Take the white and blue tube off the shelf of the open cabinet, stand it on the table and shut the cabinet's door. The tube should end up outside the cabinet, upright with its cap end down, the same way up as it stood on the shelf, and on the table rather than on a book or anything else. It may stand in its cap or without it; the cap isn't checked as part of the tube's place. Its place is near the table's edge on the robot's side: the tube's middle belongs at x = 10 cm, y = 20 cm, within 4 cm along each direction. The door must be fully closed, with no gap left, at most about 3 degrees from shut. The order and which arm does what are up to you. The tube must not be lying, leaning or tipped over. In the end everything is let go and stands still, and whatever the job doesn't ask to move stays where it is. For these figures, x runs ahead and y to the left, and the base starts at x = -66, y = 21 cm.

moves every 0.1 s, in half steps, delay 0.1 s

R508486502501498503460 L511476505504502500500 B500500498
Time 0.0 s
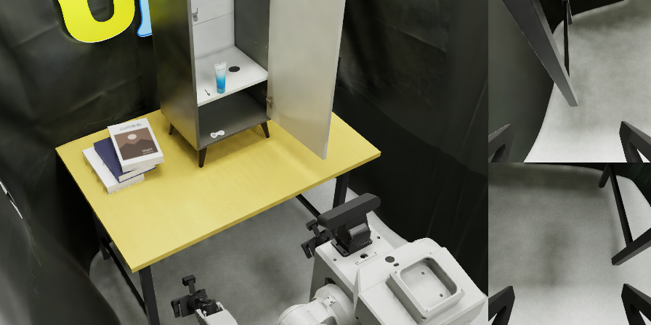C542 R571981660467561572584484552090e642948526 L444979585450561562585518550089e530948460 E500527

R513474501502496504460 L523450512509506501500
R524456503504494505460 L536422517513508501500
R532452505506492506460 L544410520515510502500
R537448504506492506463 L550404521515512502500
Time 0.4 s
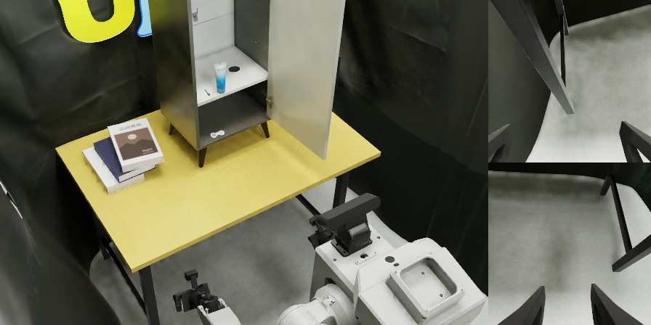C542 R574972661461557572583487555021e647948527 L449966588452555569586516548089e531948458 E500527

R537442504506490506479 L553402521516512500500
R537436504506490506500 L550398521518510501500
R538436507508490507500 L550398521518510501500
R538436507506490509500 L553400525516512500500
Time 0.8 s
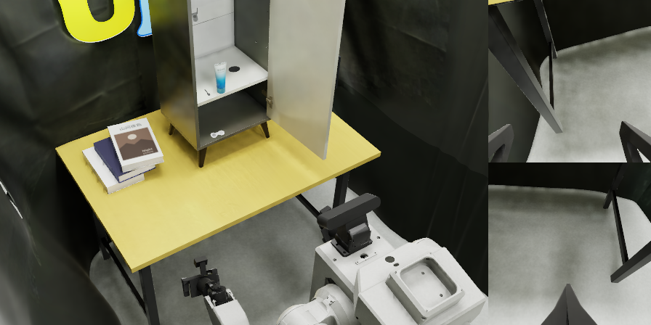C542 R581958663453552571579490560000e656946528 L459946592457546578590512543089e532948458 E500527

R536438503506490509500 L551398528516512500500
R535436505508490507500 L547396534518510501500
R533436504506488509500 L545390537520510503500
R534436506506488509500 L548394541519512500500
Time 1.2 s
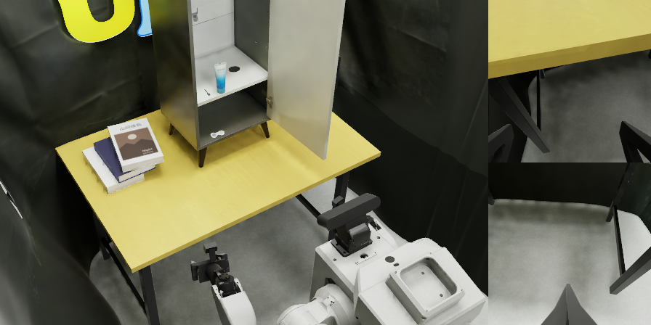C542 R588945664444546568575494566000e664944531 L468928598463537585593508537089e532948462 E500527

R535434507509490508500 L544396543518512501500
R531434507508488510500 L542396547518510501500
R528434503508488510500 L543394549518510501500
R531434507508488510500 L542394554515508502500
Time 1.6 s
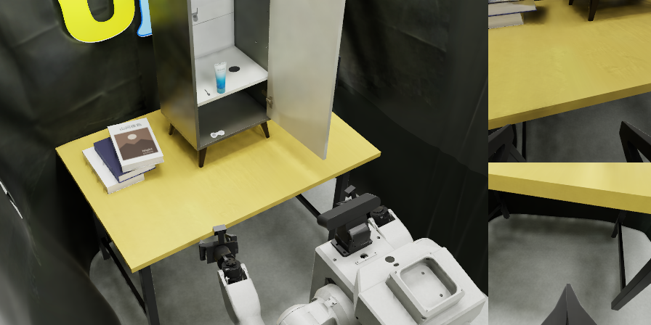C542 R595931666435539566570496571000e671941535 L477909607469527591595504531089e531948472 E500527

R529434506507486511500e541480521 L540396557511506502500
R528434508507486511500e540480522 L536396560509504501500
R528432508510486511500 L533396562511504502500
R525432508510488511500 L531398564511504502500e479476592
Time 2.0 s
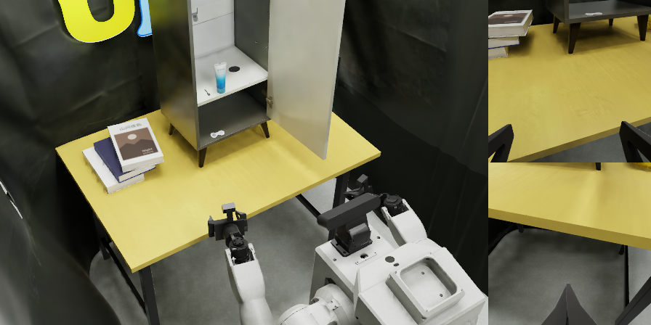C542 R601916667426529560563499578000e678937539 L485890619474520594597502526089e529945488 E500527

R522434506506490509500 L529406567506502501500e477470591
R523432509506492506500 L530406570506504501500
R522428511506494506500 L530404574509504501500
R520426510506494506500 L531406575509504501500
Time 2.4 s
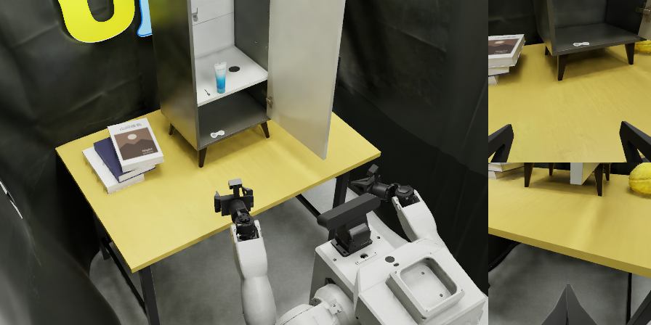C542 R606902668420522556558500582000e681934544 L491873633476516596597502524089e525939506 E500527

R518428509504492505500 L531410575509504501500e462452582
R518430509504492505500 L530410574506504501500e454446580
R519428511506492506500 L525408574508504502500
R514428511505492508500 L518408574507502504500e481438585
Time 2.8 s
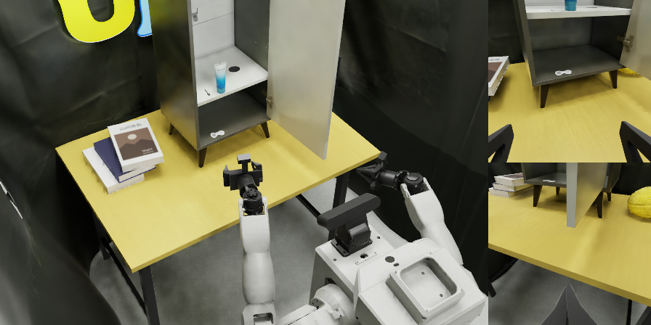C542 R610886669416516551552499585000e684931551 L498857649480512597598500520089e521929522 E500527

R514430511505494508500 L521410574508502502500
R513432510505494508500e519474538 L535406573509504501500
R511438509503492507500e523470535 L538410572507504500500
R510448511503494502500 L530422563506504501500e468434556
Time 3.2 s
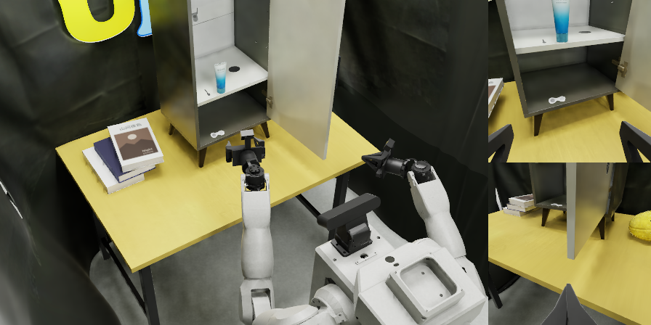C542 R612872670412509546546501589000e685927558 L501842663480509598598500520089e518918536 E500527

R507454511504496505500 L524432552506504501500e453440542
R501476505 L506460525
R501498503e507494504 L479482504502494501500
R501506503e508496498 L491504499
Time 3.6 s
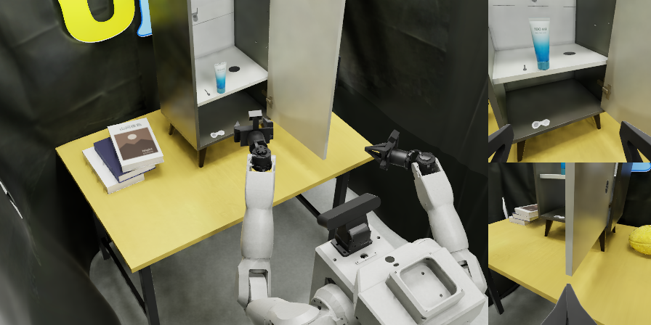C542 R613864671411505545545500589000e687925562 L506831670483505598598499517089e515909544 E500527

R501510503 L500506500
R501508503 L500504500
R501508503
R501506503
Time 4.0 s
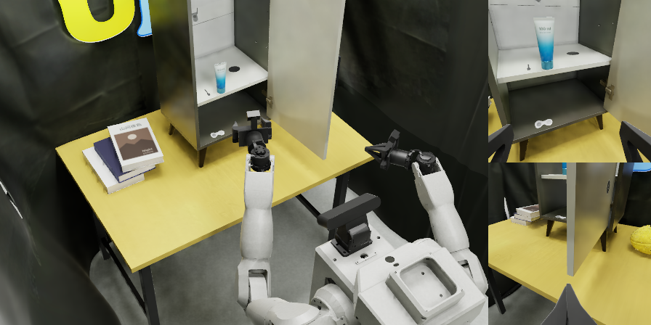C542 R613865671411506544545500590000e688924562 L506832670483506598598499517089e515909544 E500527

R501504503
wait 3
B505500500
B510500500
B515499500
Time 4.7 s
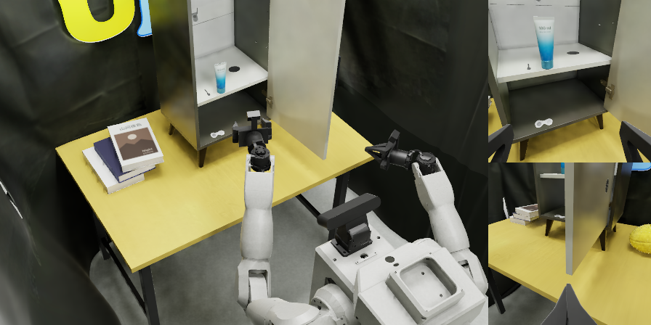C542 R613865671411506545545500589000e687924563 L506832671483506598598499518089e515909544 E500527

B518499500
B519499500
B519499499
B519499499
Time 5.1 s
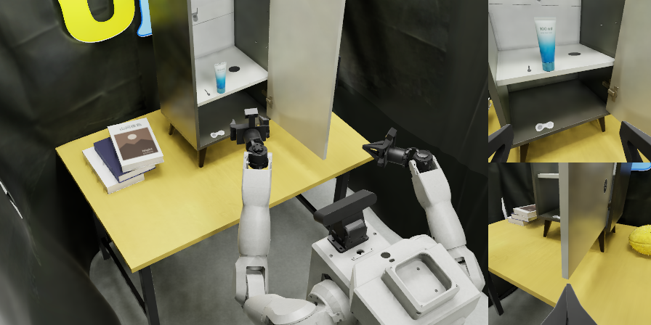C542 R611865675411506545545500589000e685924566 L503832675482506598598499518089e513909548 E500527

B519498500
B519498500
B519498500
B519498500
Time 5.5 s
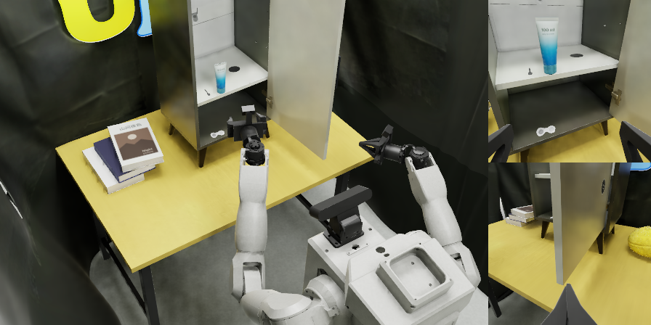C542 R608865679411506545545500589000e683924570 L501832679482506598598499518089e510909552 E500527

B519498500
B519498500
B519498500
B519498500
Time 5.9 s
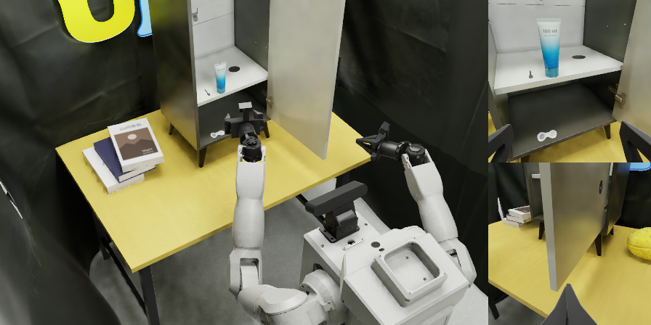C542 R606865684411506545545500589000e680924574 L499832683482506598598499518089e508909556 E500527

B519497500
B519497500
B520497500
B520498500
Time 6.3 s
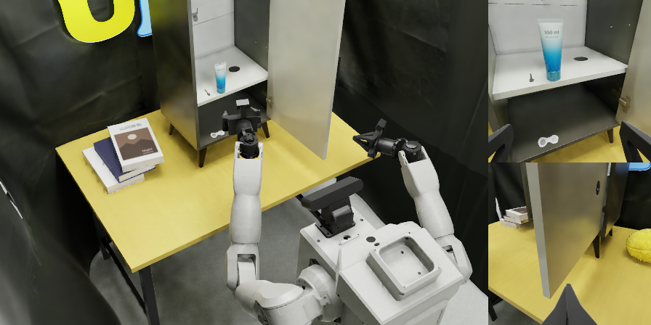C542 R604865688411506545545500589000e678924579 L496832687482506598598499518089e506909561 E500527

B520498500
B519498500
B519498500
B519498500
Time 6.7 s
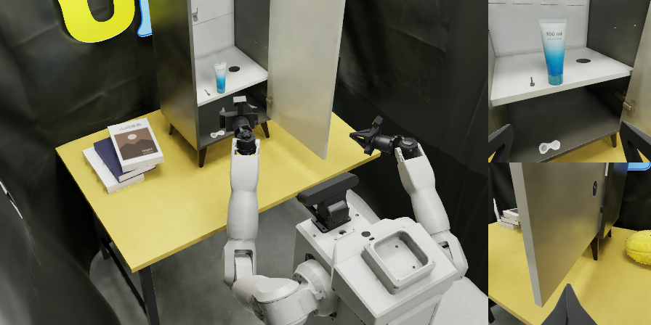C542 R601865692411506545545500589000e676924583 L494832692482506598598499518089e503909565 E500527

B519498500
B519497500
B519497500
B519497500
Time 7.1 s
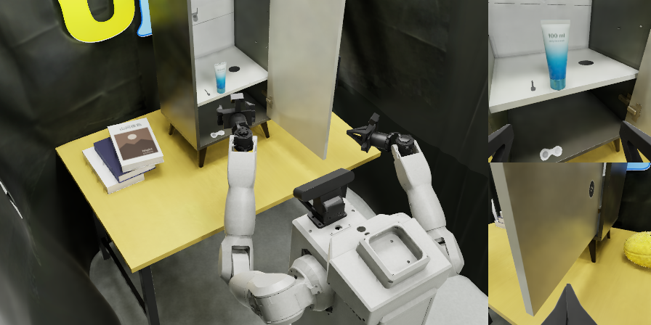C542 R599865697411506545545500589000e673924587 L492832696482506598598499518089e501909569 E500527

B519498500
B519498500
B519498500
B520498500
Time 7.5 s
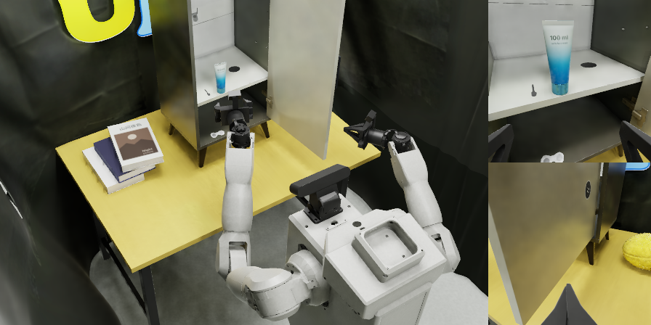C542 R597865701411506545545500589000e671924592 L489832700482506598598499518089e499909574 E500527

B520498500
B520497500
B519497500
B519497500
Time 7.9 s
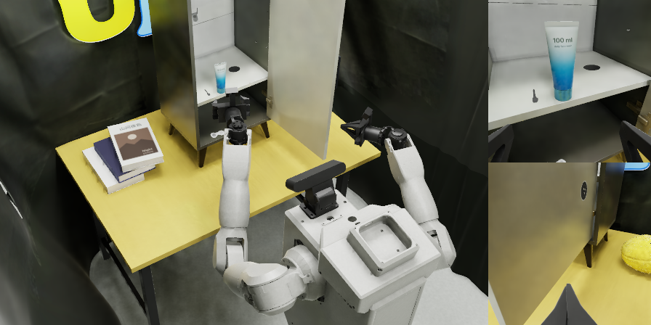C542 R594865705411506545545500589000e669924596 L487832705482506598598499518089e496909578 E500527

B519498500
B519498500
B519498500
B519498500
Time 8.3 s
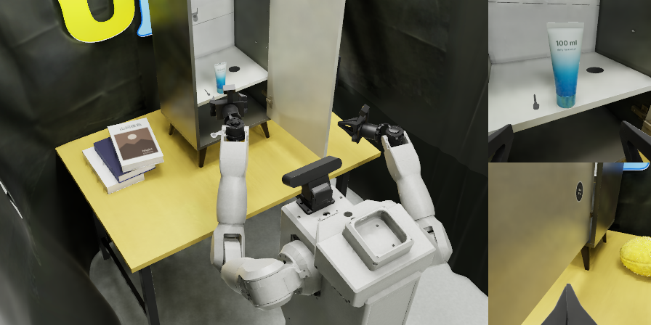C542 R592865710411506545545500589000e666924600 L484832709482506598598499518089e494909582 E500527

B514498500
B509498500
B505498500
hold
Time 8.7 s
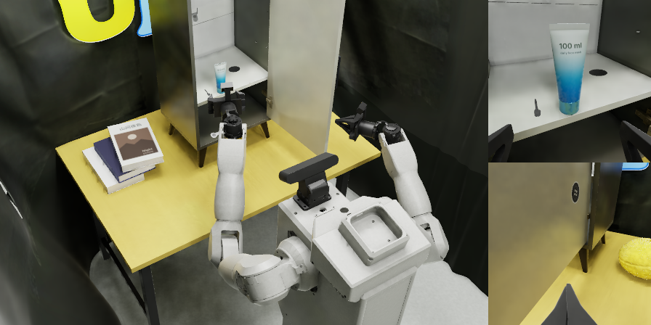C542 R590865712411506545545500589000e665924603 L483832712482506598598499518089e492909585 E500527

hold
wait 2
L497502517
L494504534
L491508553497500501500e462464517
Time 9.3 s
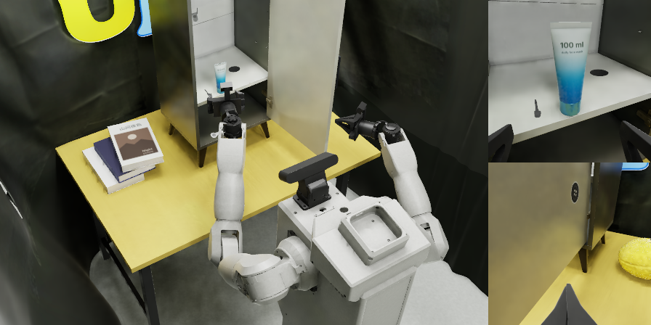C542 R590865712411506545545500589000e665924603 L481834715481506598598499519089e491907586 E500527

L492500563496502502500e454450521
L485496568496502502500
L467494569
L488498544e472460516
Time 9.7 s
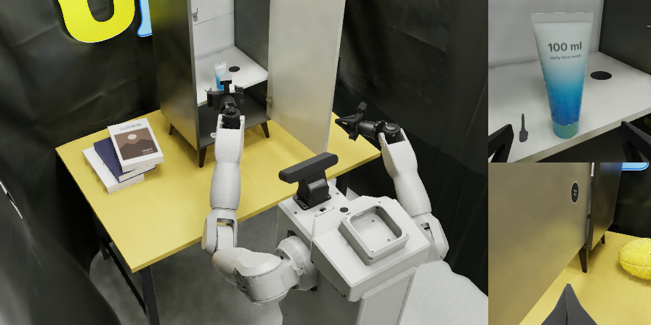C542 R590865712411506545545500589000e665924603 L479835728482508598598500518089e486900590 E500527

L494502536497500501500e467462513
L498496541
L479494539497498501500
L488496532
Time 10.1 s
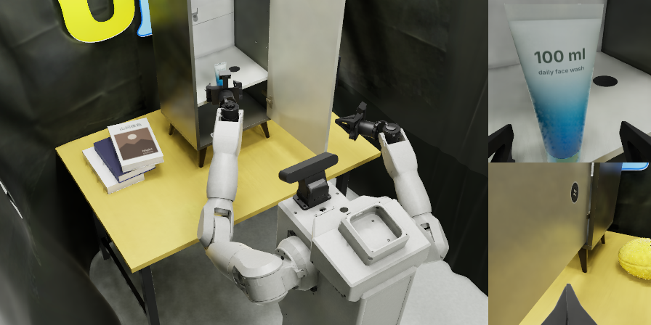C542 R591865712411506545545500589000e665924603 L478837736481510598598501519089e483893593 E500527

L499498518498502499494e482478506
L501496505500502500494e481486500
L503494499502502501489
L494492499503498499489
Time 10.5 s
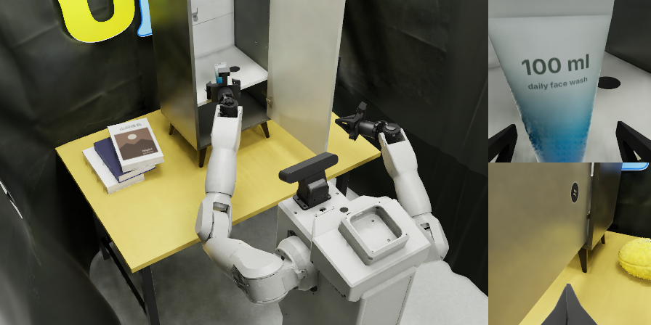C542 R591865712411506545545500589000e665924603 L480837739483511598599500517079e482890595 E500527

L491498499500498500489
L498498499500500500489
L500500500500500500489
L500500500500500500489
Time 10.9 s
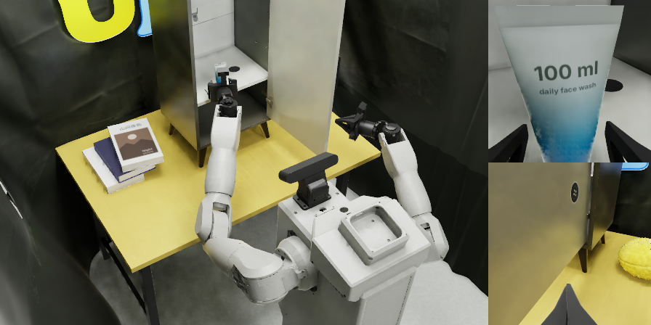C542 R591865712411506545545500589000e665924603 L479836738483511598598500517060e482890594 E500527

L500500500500500500489
L500500500500500500489
L500500500500500500489
L500500500500500500489
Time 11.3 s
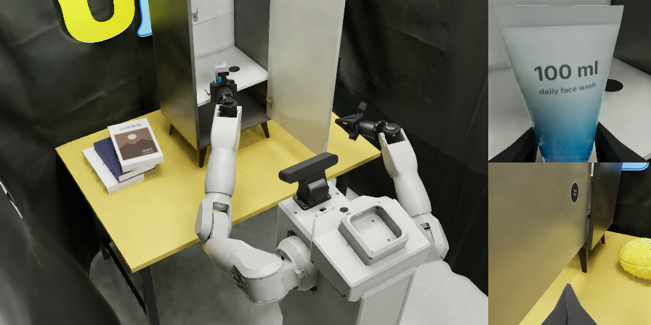C542 R591865712411506545545500589000e665924603 L479836738483511598598500517042e482890594 E500527

L500500500500500500489
L500500500500500500489
L500500500500500500494
L500500500500500500494
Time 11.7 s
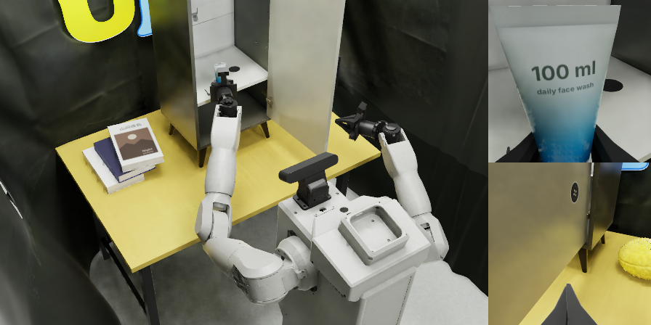C542 R591865712411506545545500589000e665924603 L479836738483511598598500517038e481890595 E500527

L500480496500500500494
L501462494500500500505
L505450480
L508442467e470482496
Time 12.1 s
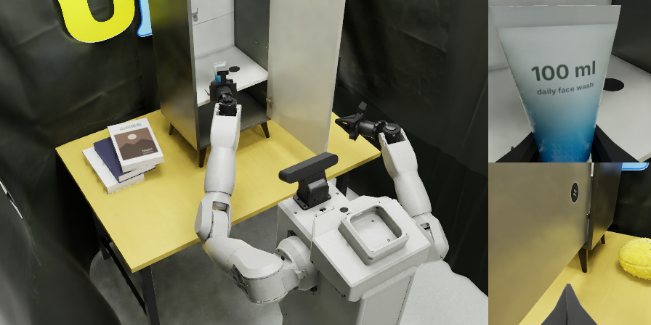C542 R591865712411506545545500589000e665924603 L478833737482512598598501518038e480888595 E500527

L511464478e471486494
L498482492
L488492497
L496500500
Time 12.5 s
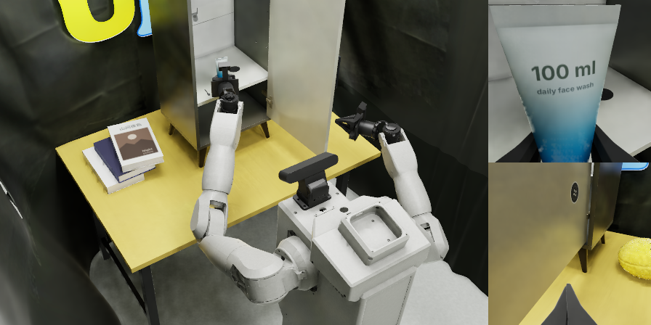C542 R591865712411506545545500589000e665924603 L480828734483511598599500517038e478887594 E500527

hold
hold
L501498482
L505500465
L509500447
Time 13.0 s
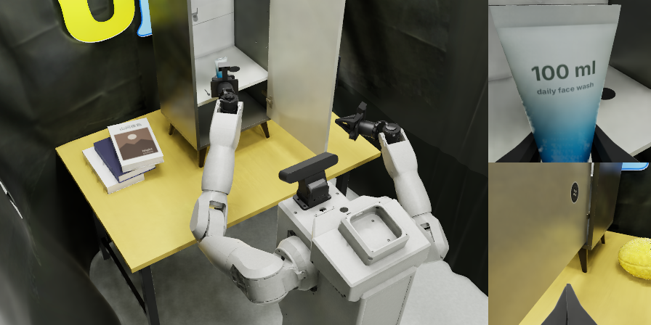C542 R591865712411506545545500589000e665924603 L480827731482510598598501518038e476888593 E500527

L511506439e467530466
L515508425e461532460
L509504415
L509498400
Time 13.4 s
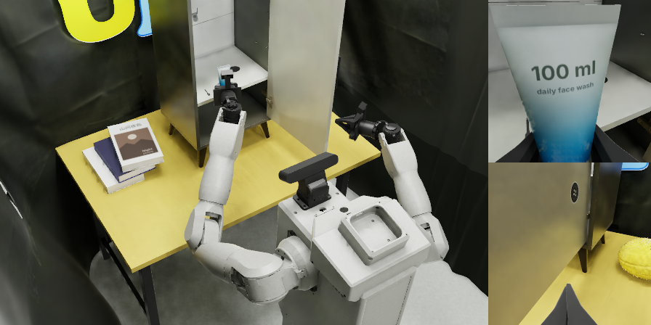C542 R591865712411506545545500589000e665924603 L482827717482510598598501518038e472896586 E500527

L521512396
L526532392e470554437
L524542391e462554428
L508556393
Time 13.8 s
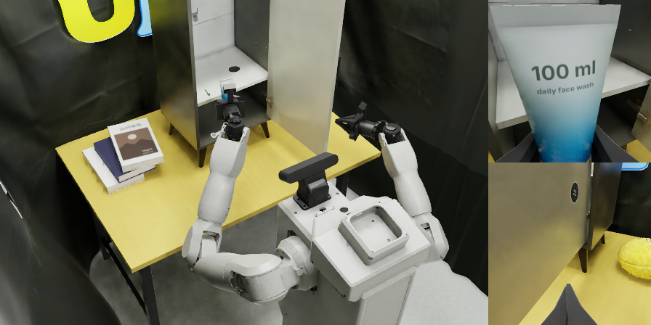C542 R591865713411506545545500589000e665924603 L488831696484511598599500517038e470907576 E500527

L504564397
L511592416
L510604425e468556394
L503612437498498499500e461546390
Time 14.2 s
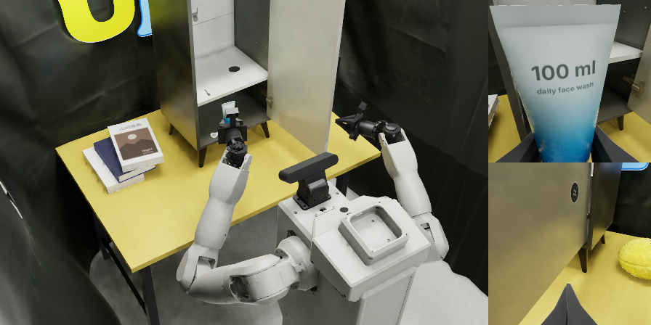C542 R591865713411506545545500589000e665924603 L489845678483510598598500518038e465918559 E500527

L495614443
L492616451
L498624457
L503622460496500500500
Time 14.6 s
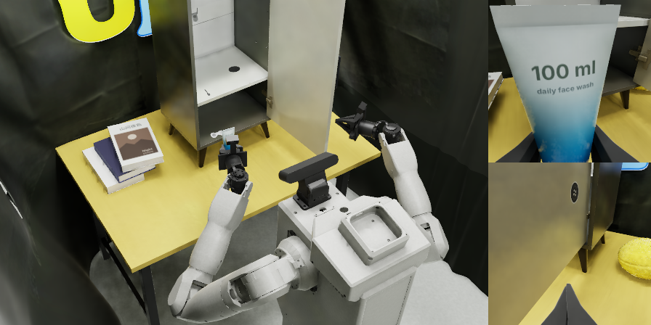C542 R591865713411506545545500589000e665924603 L488866668481509598598500519038e460926538 E500527

L499620460
L499618467
L499616471497498501500e523532411
L498608480e530530427
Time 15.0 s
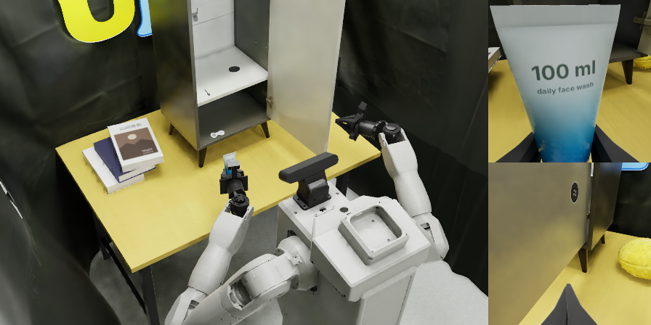C542 R591865713411506545545500589000e665924603 L488888661480510597598502520038e460931520 E500527

L500608484
L506594490
L502576497
L494558499
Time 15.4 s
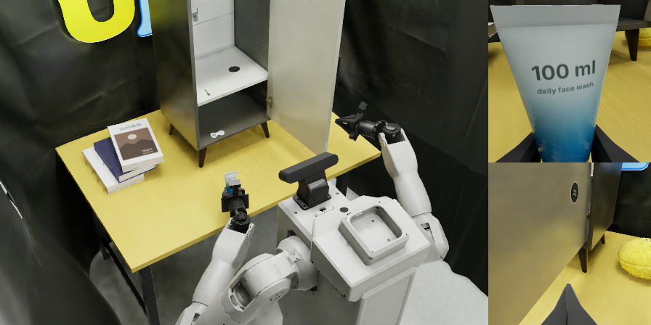C542 R591865713411506545545500589000e665924603 L489907660479511597598500521038e464934511 E500527

L498550499
L503540499
L504532498e513508487
L504522498e513508489
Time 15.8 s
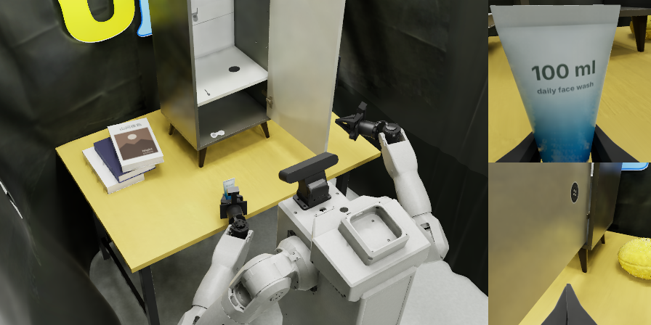C542 R591865713411506545545500589000e665924603 L488915660479511597598501521038e464935508 E500527

L503518499
L502512501
L502510501
L503506499
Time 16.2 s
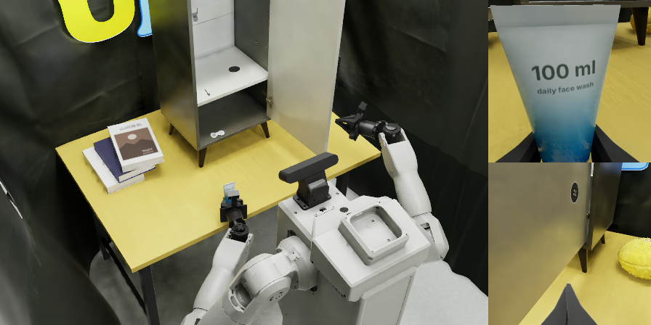C542 R591865713411506545545500589000e665924603 L487917659479511597598501521038e465935506 E500527

L504502500
hold
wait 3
L500502500500500500539
L500500500500500500539
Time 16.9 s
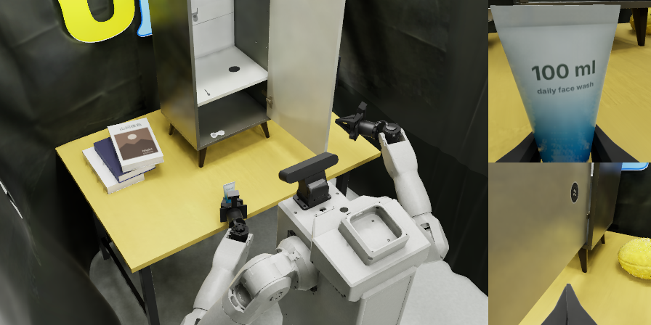C542 R591865713411506545545500589000e665924603 L487917659479511597598501521050e465935506 E500527

L500502500500500500527
L500502500500500500507
hold
hold
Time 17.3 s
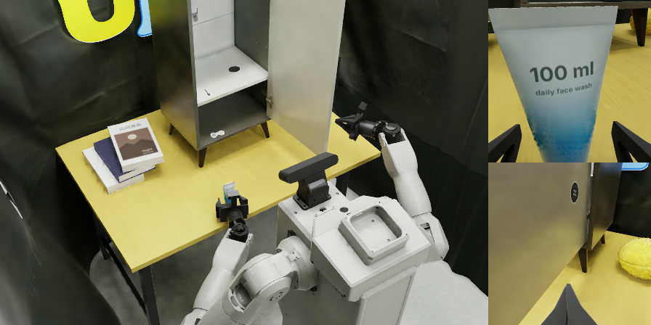C542 R591865713411506545545500589000e665924603 L487917659479511597598501521076e465935505 E500527

hold
R489500491 L502500489
R475500483 L505498477
R463502476 L508498463
R454504468498500499500e497508489 L510494452
R450506463e497510486 L507492441
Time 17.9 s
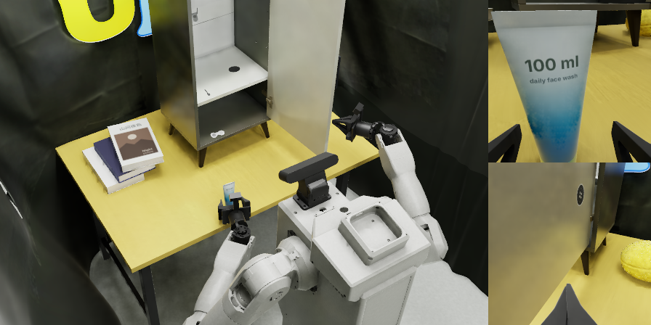C542 R585865710412506547547499588000e664925602 L490916654480511597598500520076e465935501 E500527

R447506456 L510488433
R439504454 L511474432
R431504451 L511464432
R422504448497502501500e478518489 L508456440e503494453
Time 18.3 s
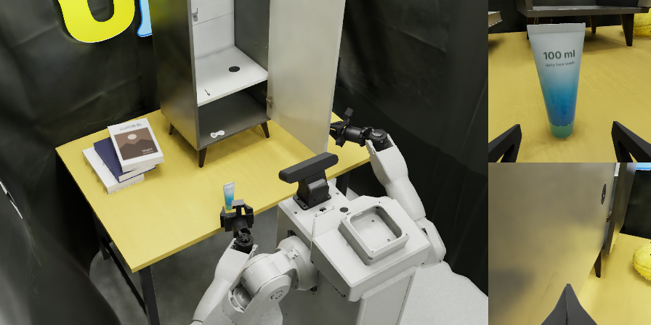C542 R573866701412507547547499588000e661928600 L493911642480510597598500520076e464933492 E500527

R418500446499506502500e479516492 L508458449e508496460
R405500441500502500500 L509468459
R402500446500502500500 L510472464
R397498457499504502500 L503478472
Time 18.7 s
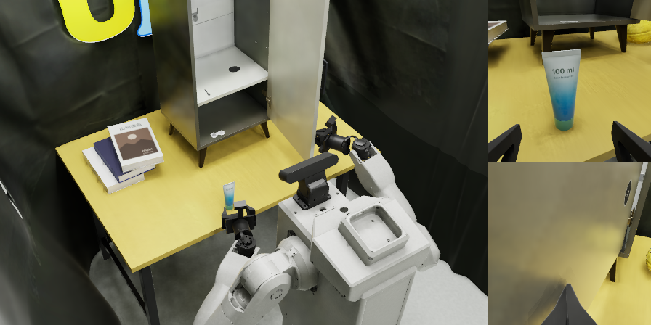C542 R556867693415508552552499585000e655932599 L495903633480510597598500520076e464932486 E500527

R400496465499506502500e444516523 L501484479
R399494474499506502500e447508534 L500494488e514506488
R400492480500506500500 L500498496e520510491
R400490491500506500500 L502502497
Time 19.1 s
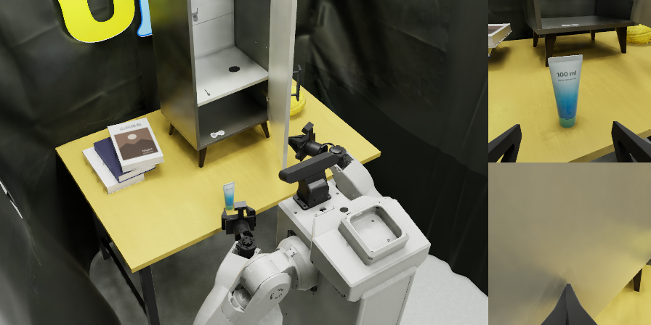C542 R536868688419508557558499582000e642935604 L493901630478511597598502521076e464932484 E500527

R395490495500506504500e419504542 L505502499
R393488503500504504500e423496547
R396488510501504503500
R401488525501508503500
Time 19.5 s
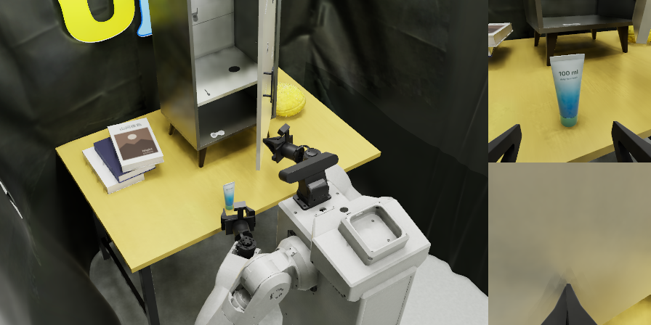C542 R516868688421508561561499579000e627935611 L493901630479511597598501521076e466933483 E500527

R397490527499506502500e410488541 Le514506497
R402490532499506502500e421478546 Le515508495
R407488538501506503500
R419490542501506503500
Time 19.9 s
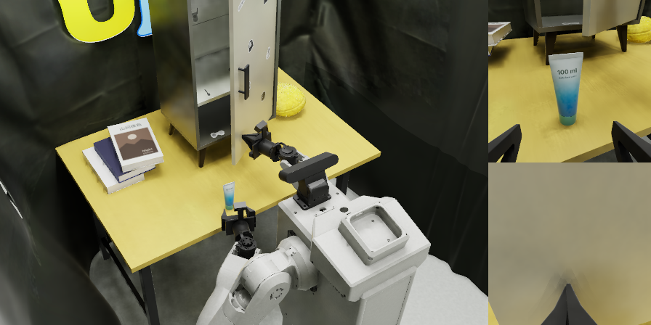C542 R496868694425508565565499576000e611933619 L494902630479511597598501521076e467933483 E500527

R423490542501506503500
R433490541499506502500e444472534
R440490538e453470535
R450490537502504501500
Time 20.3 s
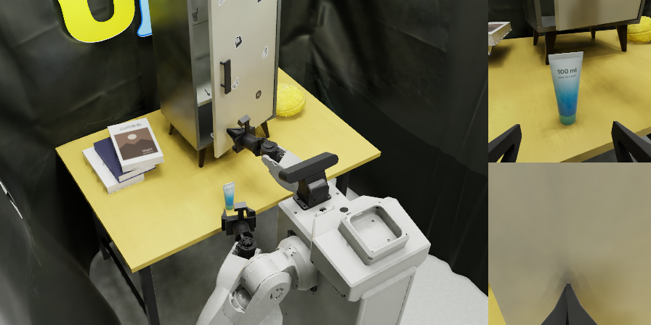C542 R483868703428508569569499572000e599928624 L494902630479511597598501521076e467933483 E500527

R456492534
R463492527501502503500
R466494522499502502500
R472494516
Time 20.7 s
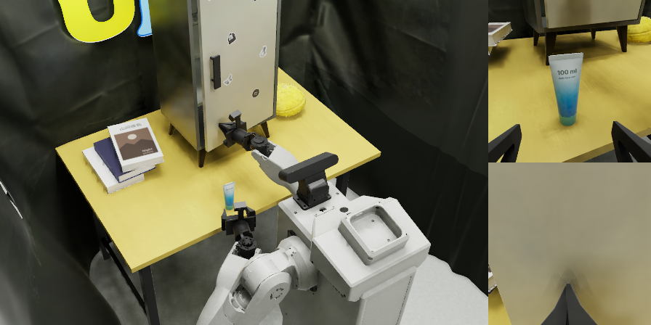C542 R477867710430508571571500570000e593925628 L494902630479511597598501521076e468933483 E500527

R475496511e488484516 Le511506497
R486496503e499488513 Le511506497
R496496500
hold
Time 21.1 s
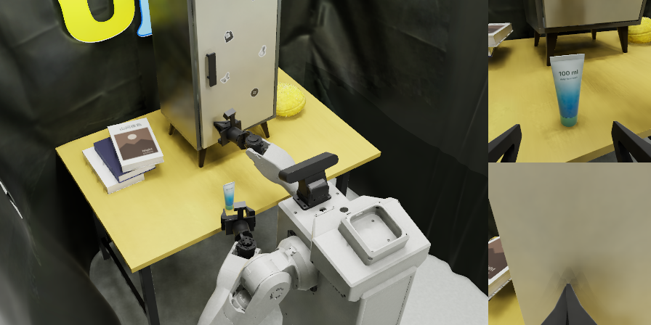C542 R473867710430508571571500571000e591923629 L493901630479511597598501521076e469934483 E500527

hold
R495498504
R492498509
R492498509
R490496508
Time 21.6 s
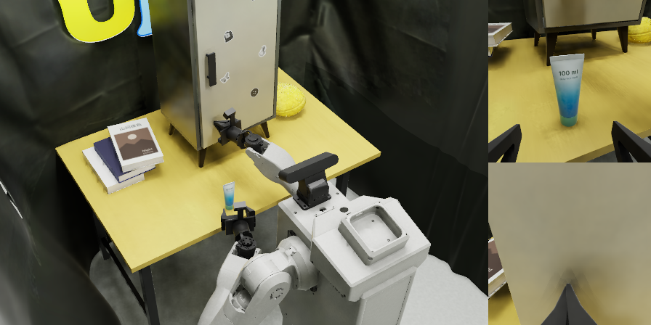C542 R473867712430508571571500570000e590922630 L493901630479511597598501521076e469934482 E500527

R489498510
R492498509
R492496509
R490496508e499488513
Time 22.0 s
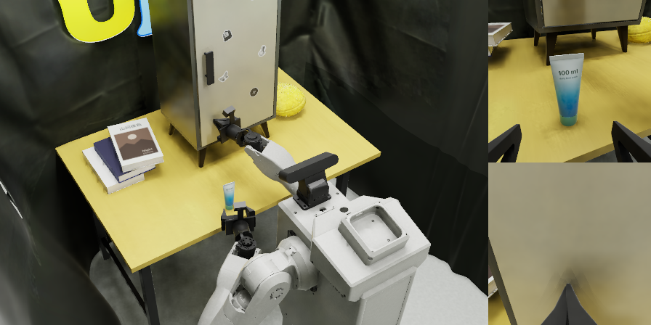C542 R472867715430508571571500570000e590921631 L494902630479511597598501521076e469934482 E500527

R490498505e501488514
R490496505
R494498513
R494500513
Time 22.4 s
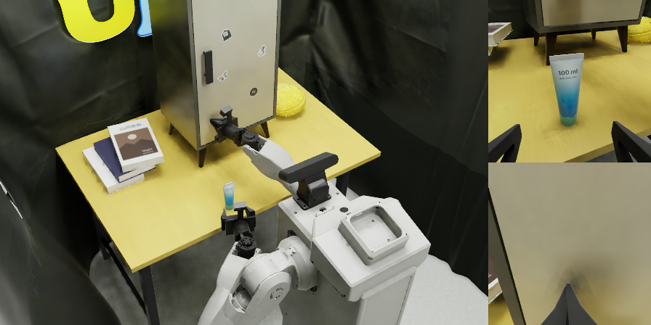C542 R469867714429507570570500571000e589919633 L494902630479511597598501521076e469934482 E500527

R500500500
R500500500
R498500499
hold
R512498484
R524494468
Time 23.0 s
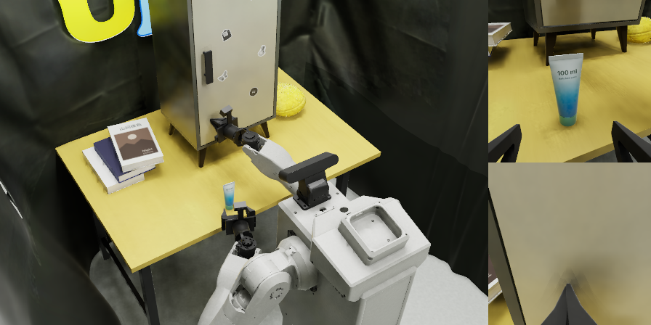C542 R470866714429507571571500571000e590920632 L494901630479511597598501521076e469934483 E500527

R535472449
R541468440
R537446446
R532430454e507488516
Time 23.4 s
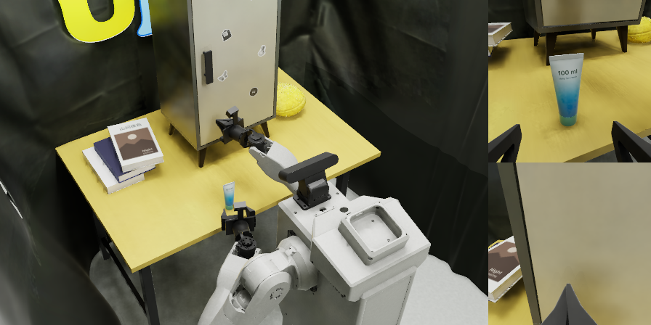C542 R477859704430507571571500571000e592922631 L494901630479511597598501521076e469934482 E500527

R515454474e506486517
R507476492
hold
R500508500
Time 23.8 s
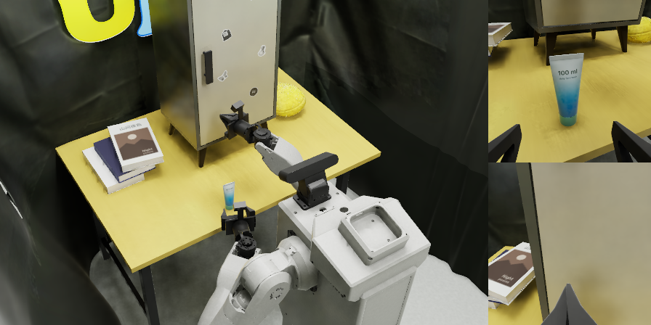C542 R480850700429505570570501571000e593920633 L494901630479511597598501521076e469934482 E500527

R500508500
R500506500
R500506500
R500504500
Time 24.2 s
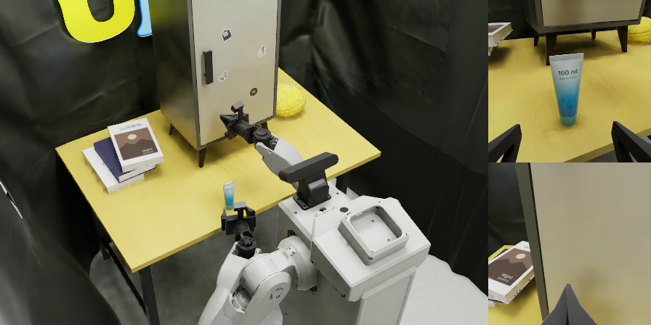C542 R480851701429506570571501571000e593920633 L494901630479511597598501521076e469934482 E500527

hold
hold
hold
hold
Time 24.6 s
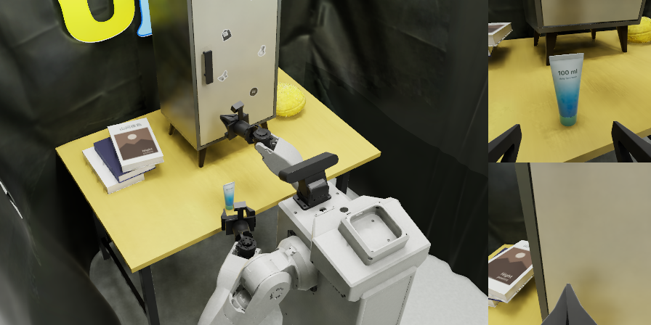C542 R480851701429506570571501571000e593920633 L494901630479511597598501521076e469934482 E500527

hold
hold
hold
hold
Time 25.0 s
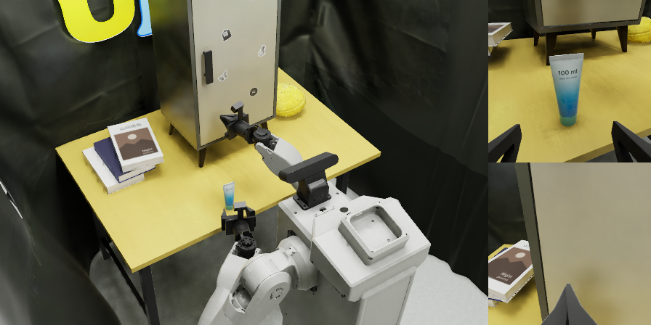C542 R480851701429506570571501571000e593920633 L494901630479511597598501521076e469934482 E500527

hold
hold
hold
hold
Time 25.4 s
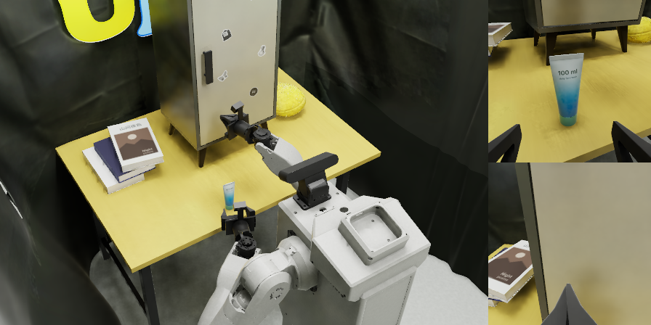C542 R480851701429506570571501571000e593920633 L494901630479511597598501521076e469934482 E500527

hold
hold
hold
hold
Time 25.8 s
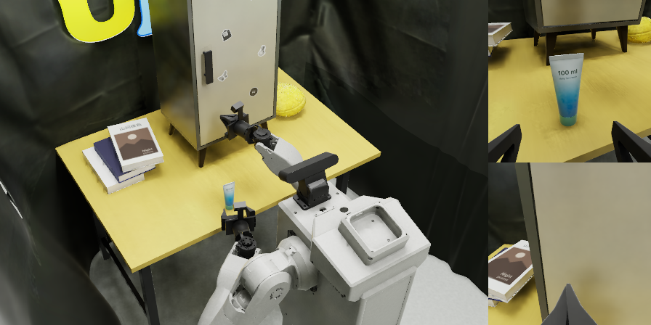C542 R480851701429506570571501571000e593920633 L494901630479511597598501521076e469934482 E500527

done
